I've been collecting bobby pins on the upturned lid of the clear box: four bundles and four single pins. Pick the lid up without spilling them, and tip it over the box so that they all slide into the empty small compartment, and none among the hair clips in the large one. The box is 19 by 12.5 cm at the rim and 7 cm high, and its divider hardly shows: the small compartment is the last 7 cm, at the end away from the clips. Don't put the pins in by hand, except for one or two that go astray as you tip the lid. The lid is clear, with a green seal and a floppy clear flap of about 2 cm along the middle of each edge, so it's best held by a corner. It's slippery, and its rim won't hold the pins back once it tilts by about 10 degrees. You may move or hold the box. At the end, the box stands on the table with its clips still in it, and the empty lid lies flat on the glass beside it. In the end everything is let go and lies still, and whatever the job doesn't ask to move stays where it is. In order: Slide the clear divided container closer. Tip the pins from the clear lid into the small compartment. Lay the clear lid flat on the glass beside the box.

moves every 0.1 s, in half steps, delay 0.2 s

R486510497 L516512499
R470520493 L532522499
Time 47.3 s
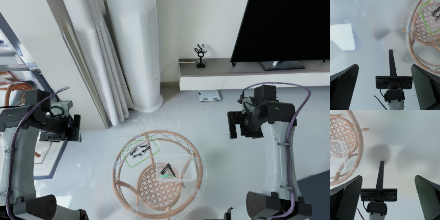C546 R573649352499589546600500502087 L395647349498589546600502500087

R450532490494500500500 L554538494494502500500
R437530487494504500500 L566536489496500500500
R439528487494506498500 L566532489498498502500
R441534485490510498500 L561536487494496502500
R443538485486512497500 L560538489490496502500
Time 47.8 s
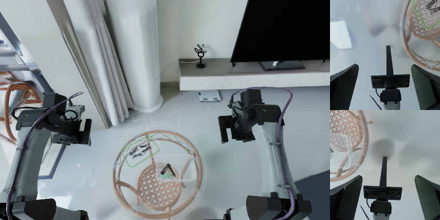C546 R564656350496592540600502507087 L405656349502592540600501495087

R441542483484512497500 L560544489486496503500
R459532488488512497500 L542532492490496502500
R462540490482512497483 L542544494486496505486
R460548490478512497483 L546552494480498505486
R447560486472510497490 L558564491476502505491
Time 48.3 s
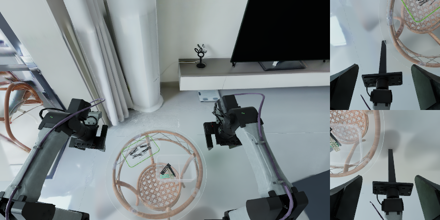C546 R552663347496595532600502507087 L417663347503594534600500491087

R445568482468508495485 L558570491472502505485
R447568480466510496486 L556570490472502505485
R455560480470510495491 L548562490476500503490
R457562480474510497485 L548566488474502503484
R455564480476508499485 L549568484472504503484
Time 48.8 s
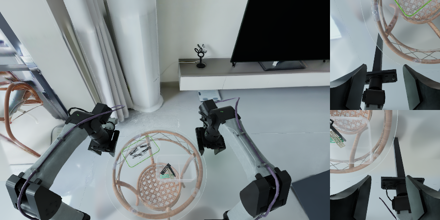C546 R540674346498599514600502505057 L429675346502598519599501486059

R461556482480506499491 L543558484474504503490
R463564486486506501495 L541562482478502501485
R465572486492506500495 L537560482482500499485
R467572485494504502500 L535558480484500499490
R472558491496504502500 L535568482488500499495
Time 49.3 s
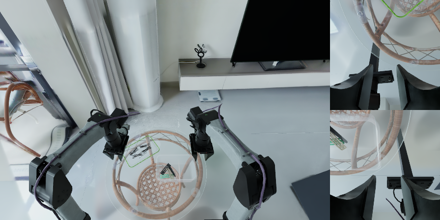C546 R534685344500600505600500503041 L437686347500600508598502482039

R480546497498504502500 L535578484490498498495
R486542497496504502500 L535586484492496498500
R490530492494504502500 L532588491494496498500
R492520492494504500500 L524584493496496498500
R494510490494502500500 L518560495
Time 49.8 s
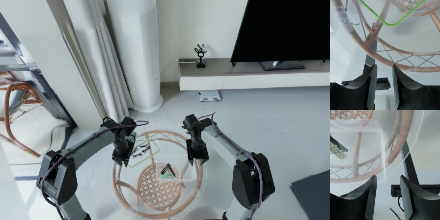C546 R530696344500600505600500502038 L443701345499600503598501480025

R495508486492502500500 L512550495
R495508484492502500500 L510544494
R497508482492502500500 L505548488494498498500
R497508484492502500500 L505546484492498500500
R497504488494500500500 L505534484492498500500
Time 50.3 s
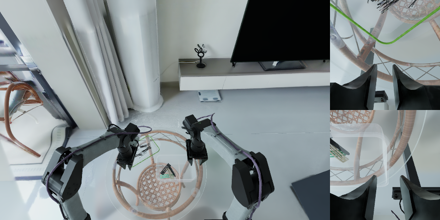C546 R530697344499600505600501501038 L445712346500600505598501481025

R500502492 L505528486492500500500
R502500492 L503526484492500500500
R502498494 L501528480490500500500
R504498494 L501524478490500500500
R504498496 L501524478490500500500
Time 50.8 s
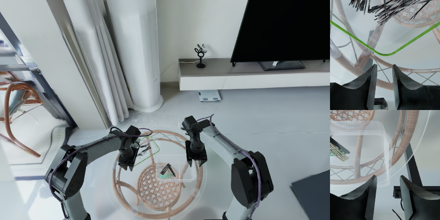C546 R529698343499600503600501501038 L445717347501600506598500481025

R502498496 L501524480490500500500
R502498496 L501524478490500500500
R502498496 L499520478488500503500
R502498496 L499514476490500502500
L499514476488500503500
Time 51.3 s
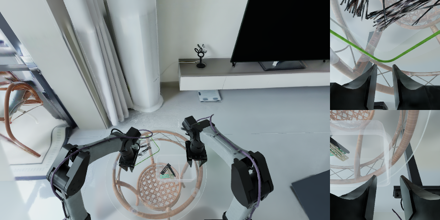C546 R529698343499600503600501501038 L445720347501600506598500481025

L499514476488500503500
L499514476488500503500
L499514476490500502500
L499514476490500502500
L499514476488500503500
L499514476488500503500
L499514476488500503500
L499514476490500502500
L499514476490500502500
L499514476488500503500
R502522502 L497510482488500503500
R502546502 L495506488488500503500
R500558504 L498504500490500502500
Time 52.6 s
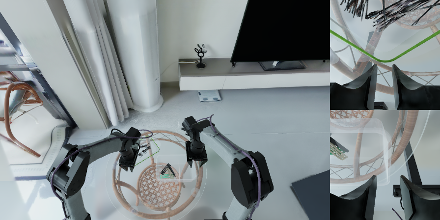C546 R529698342499600502600501501038 L445720347501600506598500481025

R495556516 L500506508490500502500
R491536526508500504484 L495504522490508500500
R491520526508500504484 L487504533492514500500
R491508524508500502477 L478504541494520502500
R493502520506500502486 L474504545494524502500
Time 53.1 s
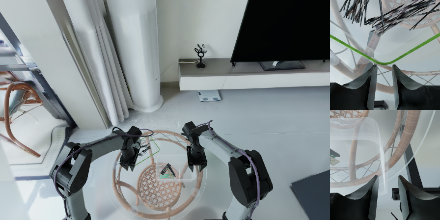C546 R531705340500600499600500501032 L446720348500600504598500481025

R495502520506500502483 L472504547494528504500
R495500520506500502491 L470504547494530504500
R497494520506500502500 L470506545494530504500
R499490520506502502500 L470506543492532506500
R513490525506504502500 L472506543492532506500
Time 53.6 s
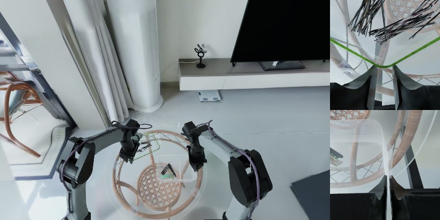C546 R530706340500600499600500501004 L443720360503600505595499468025

R529490529506508502497 L474506543492532506500
R545490530506510502497 L474506541490530506500
R560492533506514500497 L476506541490530506500
R557492531506510498497 L478506539490530506500
R549492526508508496497 L478506537490530506500
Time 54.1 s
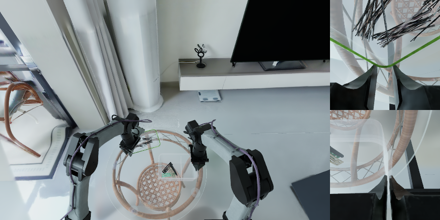C546 R533705342498600498600502497003 L441720371503600506588500452025

R533494521508502496497 L480506535488530507500
R523498517508500496497 L482506535488530509500
R521500515508500494497 L483506533488530509500
R519502515508500494498 L483506531488530509500
R519502515508500494497 L483506517486524509500
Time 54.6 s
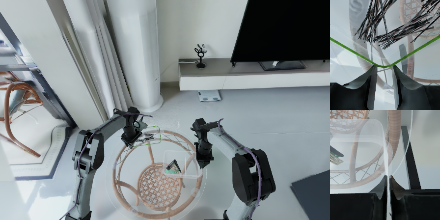C546 R538705344497600498600503492003 L441720382504600507579501439025

R519502515508500494498 L480508503486516507500
R519502515508500494514 L479506487484510507500
R519502515508500494512 L479504481484506507500
R517500513508500496523 L481504479486504507500
R509496512506500498513 L483502479486502507500
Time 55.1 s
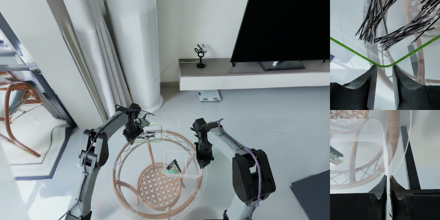C546 R538705344497600499600503493004 L441720390504600508571503430025

R504476510506500500509 L483502479488502507500
R502458508 L483502479488502507500
R508430510 L479498471488500507500
R517406511506500502500 L476494463488498507500
R522402507 L474492457488496505500
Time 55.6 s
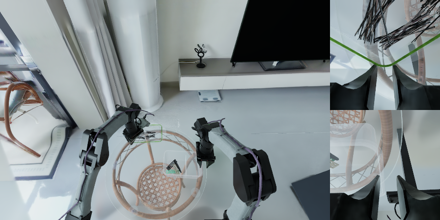C546 R541704345500600501600500492027 L441720389503600507570502429025

R530412499506498500510 L474474463490494502500
R534424494508498500510 L475456477494492500500
R536436494510498500521 L476446493500480492500
R534438502512498501515 L476436503505468486500
R534444508514496501524 L483432513511458477500
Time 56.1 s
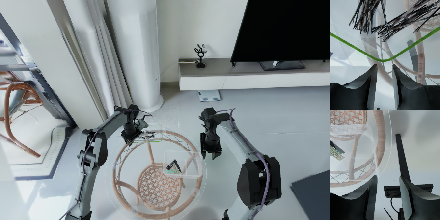C546 R545691349499600508600501491037 L439720387502600504571501429025

R534448510514496501516 L489430517517454469500
R537450512514496501524 L499440520518454465500
R539450514514496501515 L503452520518454463500
R539452516512496501515 L507464524518454461500
R537454516510496502506 L507468526518456459500
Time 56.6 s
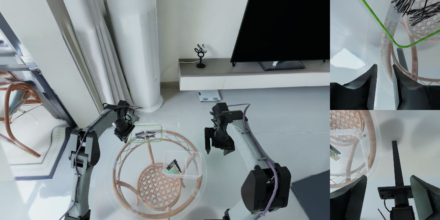C546 R554683352500598518600502491076 L432714389511599510586496448025

R519464511506494502500 L507466532520456457508
R504474504504494504500 L508460538524456457508
R494486498500494504500 L510460542526458455511
R492488498500496504500 L510458544526458455506
R490488498 L510460548526460453509
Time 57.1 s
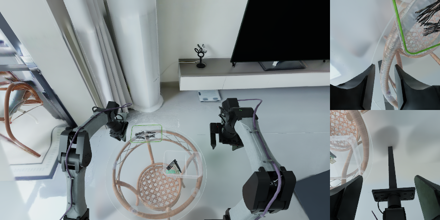C546 R561678355501597523600501491086 L429715392523595520594483470032

R490488500 L508460548526462451506
R490488500 L508460548528464451510
R492492502 L508458550528464449506
R494496500 L510454552530468447510
R494500500 L510450554532470445507
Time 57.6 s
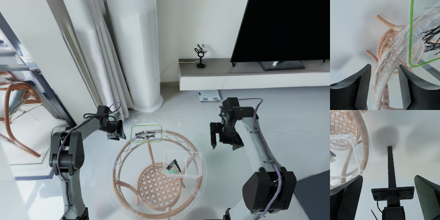C546 R561677354501597523600501492086 L427717396536587535593464493045

R494500500 L512450554532474445511
L512448554531476443507
L514446553531480443511
L514454549531484441508
L516464543527490439510
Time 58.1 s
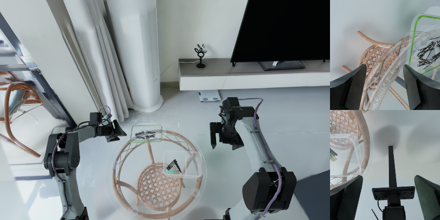C546 R560676354500597523600502492086 L426720401548572551580441508061

L518480537523494437506
L521492529517502437505
L525492523517508437500
L529484519517516437500
L531478515517522439500
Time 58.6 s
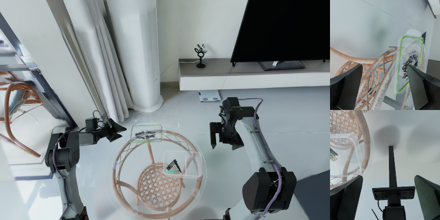C546 R560676354500597523600502492086 L426720409562545565553416508074

L535472514514530443500
L535462518516534447500
L537454514514542453500
L540460506510546458500
L548468498504550466500
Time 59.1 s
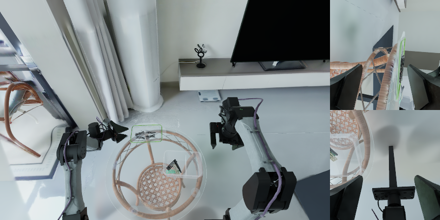C546 R560676354500597523600502492086 L431723413578519559522402502074

L548474492501546474500
L551478486497544480500
L543482484497534488500
L535490484498526492500
L527494487498518496500
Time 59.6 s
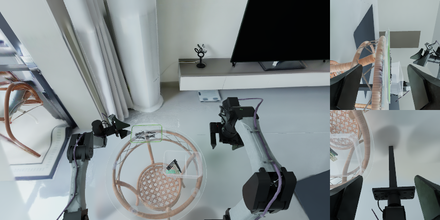C546 R560676354500597523600502492086 L436720416590503543504400498074

L528498493500514498500
L530500495500514498500
L532504495500514498500
L530506495498512498500
L524508493498510498500
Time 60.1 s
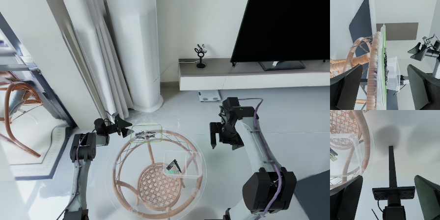C546 R560676354500597523600502492086 L441718416594500535501400497074

L518506493498508498500
L514504493498508498500
L512504493498508500500
L512504493500508500500
L512504491500508500500
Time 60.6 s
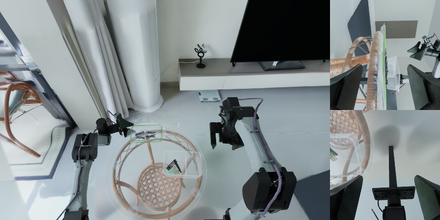C546 R560676354500597523600502492086 L443718417594500533501400498074

L510504494500506500500
L508506494
L504504496
hold
hold
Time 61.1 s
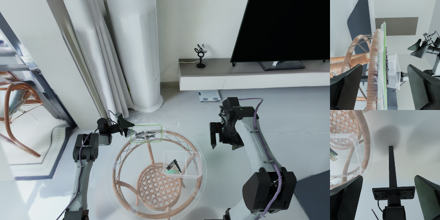C546 R560676354500597523600502492086 L445719416595500530501400498074

hold
L498500502500498500484
L500498502498498500484
L500500502498498500474
L500498502498498500483
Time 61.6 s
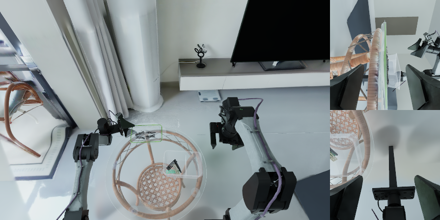C546 R560676354500597523600502492086 L445719415596500530501400498069

L500498502498498500474
L500498502498498500483
L500498502498498500490
hold
hold
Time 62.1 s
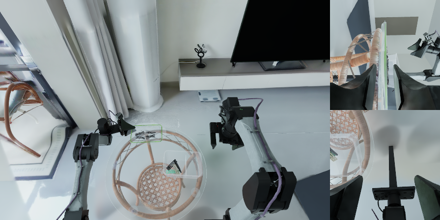C546 R560676354500597523600502492086 L445719415596500530501400499027

hold
L500498502500498500492
L500498502500498500492
L500498502500498500495
L500496502
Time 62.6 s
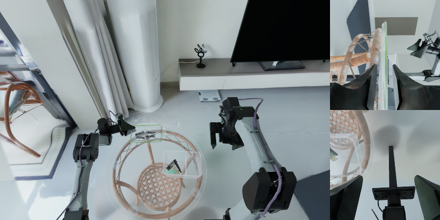C546 R560676354500597523600502492086 L445719415596500530500400500022

L500496502
L500494502
L500492502502500500493
L500492502502500500493
L500492502502500500495
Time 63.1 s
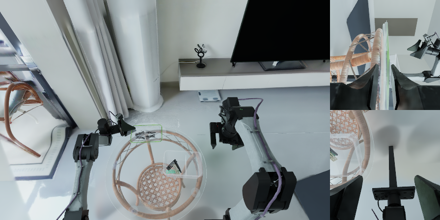C546 R560676354500597523600502492086 L445720415595501530500400501019

L500492502
L500492502
L500492502
L500492502502500500495
L500492502502500500495
L500494502
L500494502
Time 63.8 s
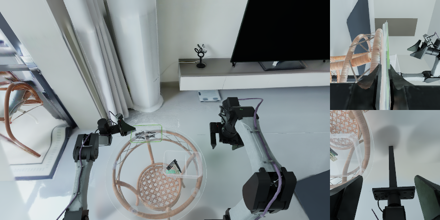C546 R560676354500597523600502492086 L445720415595501530500400501009

L500494502
L500494502
L500494502502500500494
L500494500502500500494
L500494500
L500494500
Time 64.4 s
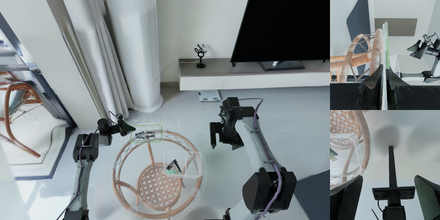C546 R560676354500597523600502492086 L445720415595501530500400501004

L500494500
L500494500
L500494500
L502486500
L502476500
L502460496
L504448494
L509436484
L515428477498502502497
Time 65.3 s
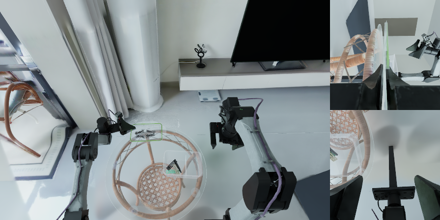C546 R560676354500597523600502492086 L445715415595500530500400499004

L524432463494504502497
L530438453494504502497
L537456442492504502497
L541472436490504502497
L528494457490502500497
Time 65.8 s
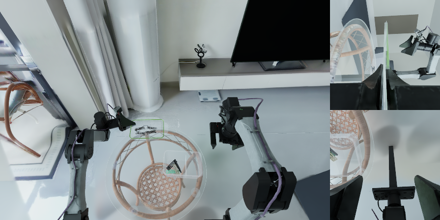C546 R560676354500597523600502492086 L449698409596500528501400495004

L528502455490502500497
L532504449492502500497
L524504455494502500497
L534494448
L536492444502502500497
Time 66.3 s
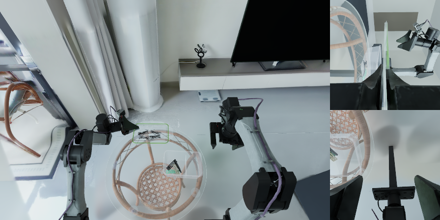C546 R560676354500597523600502492086 L456694398597502526502400500004

L526498453
L532500451502504500497
L536504446
L526508455
L534508448
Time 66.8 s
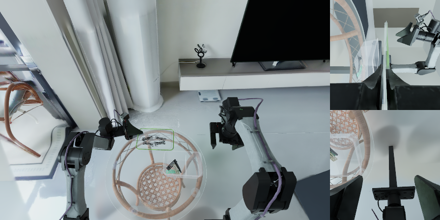C546 R560676354500597523600502492086 L463692388597502523502400499004

L536506446502502500497
L526508455
L528506455
L524508461
L524512459
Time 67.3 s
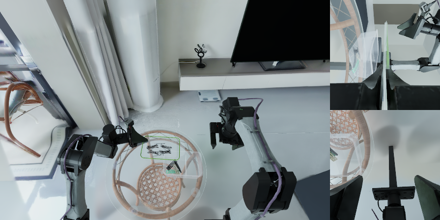C546 R560676354500597523600502492086 L471692376598502520502400500004

L519508471
L515506477
L511506481
L511508479
L511508481
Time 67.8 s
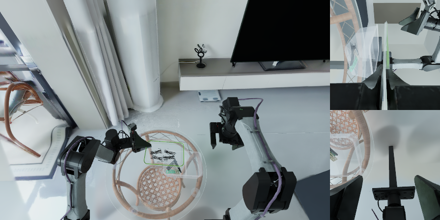C546 R560676354500597523600502492086 L475693369598502521503400500004

L509508484
L507506486
L507506484
L509504484
L505504488
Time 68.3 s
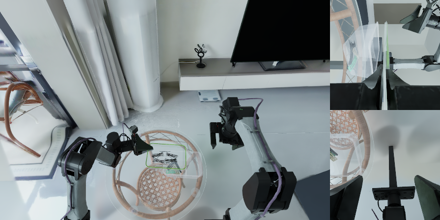C546 R560676354500597523600502492086 L477694365598503521503400499004

L502504494
L498504498
L498506498
L498506498
L498506498
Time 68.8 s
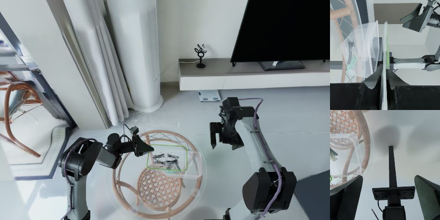C546 R560676354500597523600502492086 L479694364598502521503400499004

L498506498
L498506498
L498506500
L498506500
L500508500
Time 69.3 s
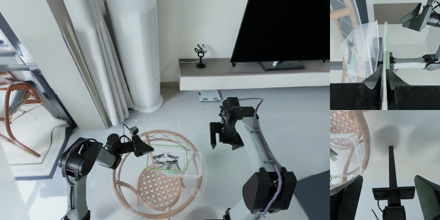C546 R560676354500597523600502492086 L479694363598502521502400498004

L500508500
L500508500
L500508500
L500508500
L498510504498500506497
L498512510501500512497
L500510510501500516497
L502500510503500518497
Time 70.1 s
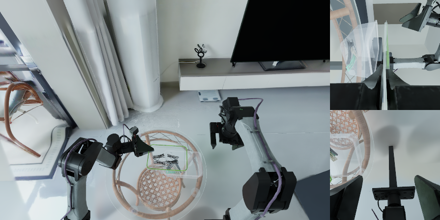C546 R560676354500597523600502492086 L479694363598502521503400499004

L502474510509500518497
L505456512511500518497
L507452512511502520497
L508454510509502522497
L510460504507504522497
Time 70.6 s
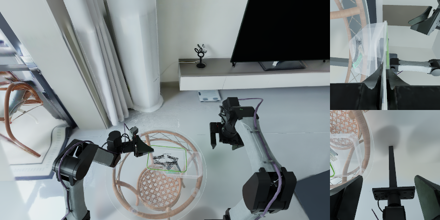C546 R560676354500597523600502492086 L478695364597513523513401501004

L512462497505504522497
L512460495505504522497
L512458495505504522497
L512454495505504522497
L512452495505506522497
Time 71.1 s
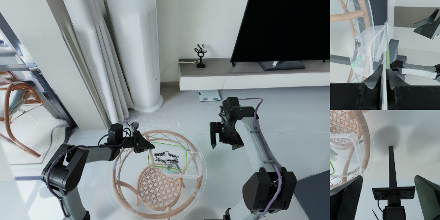C546 R560676354500597523600502492086 L479690365594524524525403499004

L512452493505506522497
L512452491507506522497
L510454490505504520497
L508456490505504520497
L504462492505504514497
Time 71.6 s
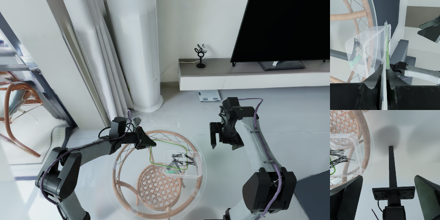C546 R560676354500597523600502492086 L482685366590536523537407499004

L502468492506504510497
L500474492506504506497
L500474492508504504497
L500474492508504502497
L500474492508504502497
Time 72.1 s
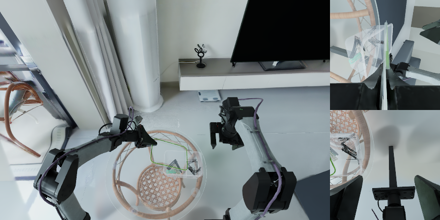C546 R560676354500597523600502492086 L483684366588541523543410499004

L502476494506504502497
L502480496504504500497
L504484496
L502490496
L502494496
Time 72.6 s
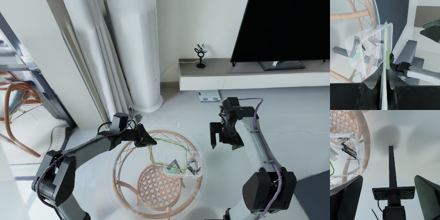C546 R560676354500597523600502492086 L482681365587543524545411496004

L502496498
L502496498
L502496498
L502496498
L502496498
L502496498
L502496500
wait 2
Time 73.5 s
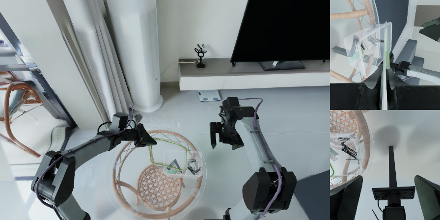C546 R560676354500597523600502492086 L482681365588542523544410496004

hold
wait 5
L498482502
L498462500
L482438505498500494497
L466424506495498488497
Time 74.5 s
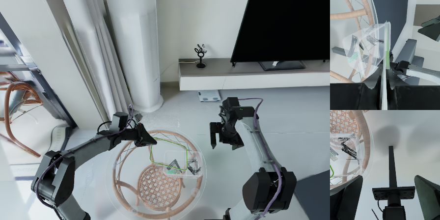C546 R560676354500597523600502492086 L483679365588541523543410495004

L438446511491496484497
L417474522489492484497
L411498524487492485497
L415520522487494485497
L419534518489496484497
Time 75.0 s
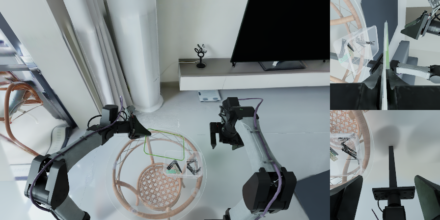C546 R560676354500597523600502492086 L475666370591532526535407493004

L419550518489496486497
L440552511488498491497
L443566515488498491497
L441582517486498491497
L429596521483496489497
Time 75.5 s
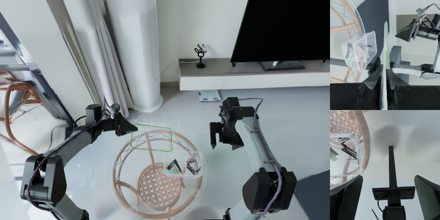C546 R560676354500597523600502492086 L460665375592524531527404494004

L441588517484494491497
L446588512488496491497
L448590510487498489497
L441600515487496489497
L448592510484494491497
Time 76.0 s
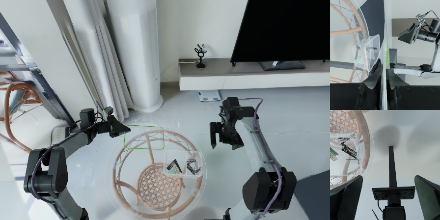C546 R560676354500597523600502492086 L449672379592519534522403496004

L454594504486494491497
L460598502488496491497
L454614504487496489497
L460600500484496491497
L468596495486496493497
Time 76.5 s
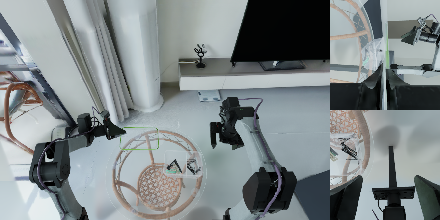C546 R560676354500597523600502492086 L440684384592513536516401495004

L476592493488498495497
L480602493488498495497
L478610491484496497497
L481606489484496497497
L485600487486498497497
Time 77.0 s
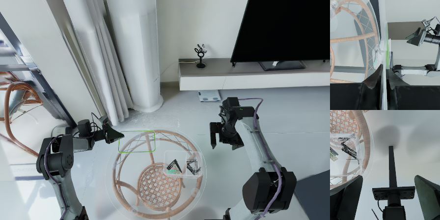C546 R560676354500597523600502492086 L435697386592511537514401496004

L489596486488498499497
L491594486488498499497
L491572486490498498497
L491554488492498498497
L491540488490496504497
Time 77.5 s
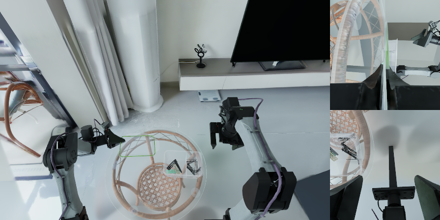C546 R560676354500597523600502492086 L434708386592511537513401499004

L491534488488496509497
L493532488483496513514
L494522492481494519506
L496516494479494525509
L496514494479492531500
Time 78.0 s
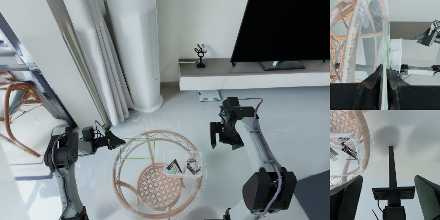C546 R560676354500597523600502492086 L434711386592514536515401500009

L496526490474492539509
L499536482468494545506
L503542478464496552507
L501542472462496556500
L494540466461496558507
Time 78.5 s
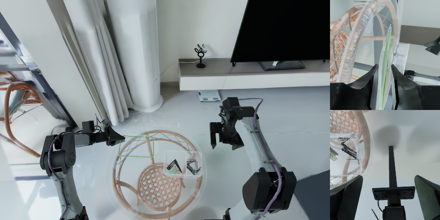C546 R560676354500597523600502492086 L434709389587532538533406505020

L488536462461496560505
L482534461461494560508
L478532457461496560506
L460532448466496548520
L441530441471498533516
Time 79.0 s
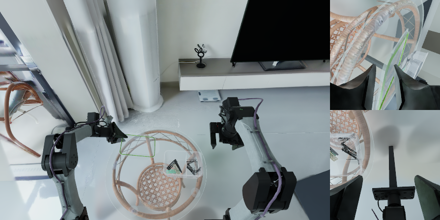C546 R560676354500597523600502492086 L435710391574558535556419516029

L431524437477498521525
L431516441481500515516
L439502445483500513526
L456490448484502511517
L470462451484504509518
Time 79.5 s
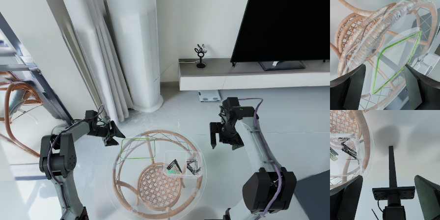C546 R560676354500597523600502492086 L428710387562572531568431523066

L472438457486502509508
L476432461486502507505
L480442459484500507500
L484474457480500505500
L486504455478500505500
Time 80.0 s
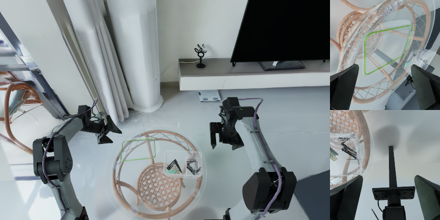C546 R560676354500597523600502492086 L424697386561572532570432521087

L486520457478500505500
L484522461482500505500
L484520465482500507500
L485520467484500507500
L487520469484500505500
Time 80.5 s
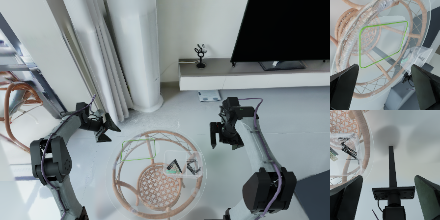C546 R560676354500597523600502492086 L424694385561573530570432523087

L491516474488500505500
L495514482492500502500
L499510488494500500500
L502508492
L502504496
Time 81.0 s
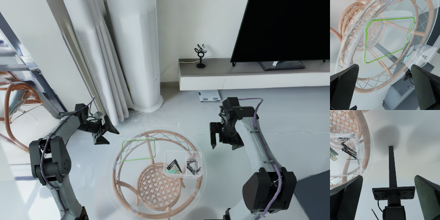C546 R560676354500597523600502492086 L422695382559576526571435526087

hold
hold
hold
hold
hold
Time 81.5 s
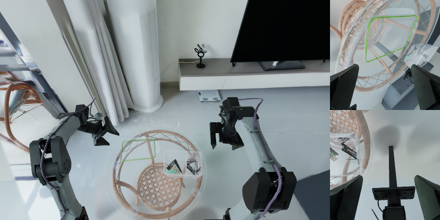C546 R560676354500597523600502492086 L422696381560576525571435527087

hold
hold
hold
hold
hold
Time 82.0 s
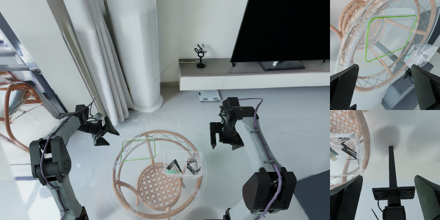C546 R560676354500597523600502492086 L422696381560576525571435527087

hold
hold
hold
hold
hold
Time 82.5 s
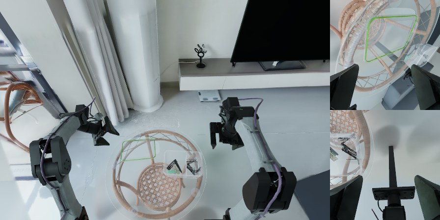C546 R560676354500597523600502492086 L422696381560576525571435527087

done
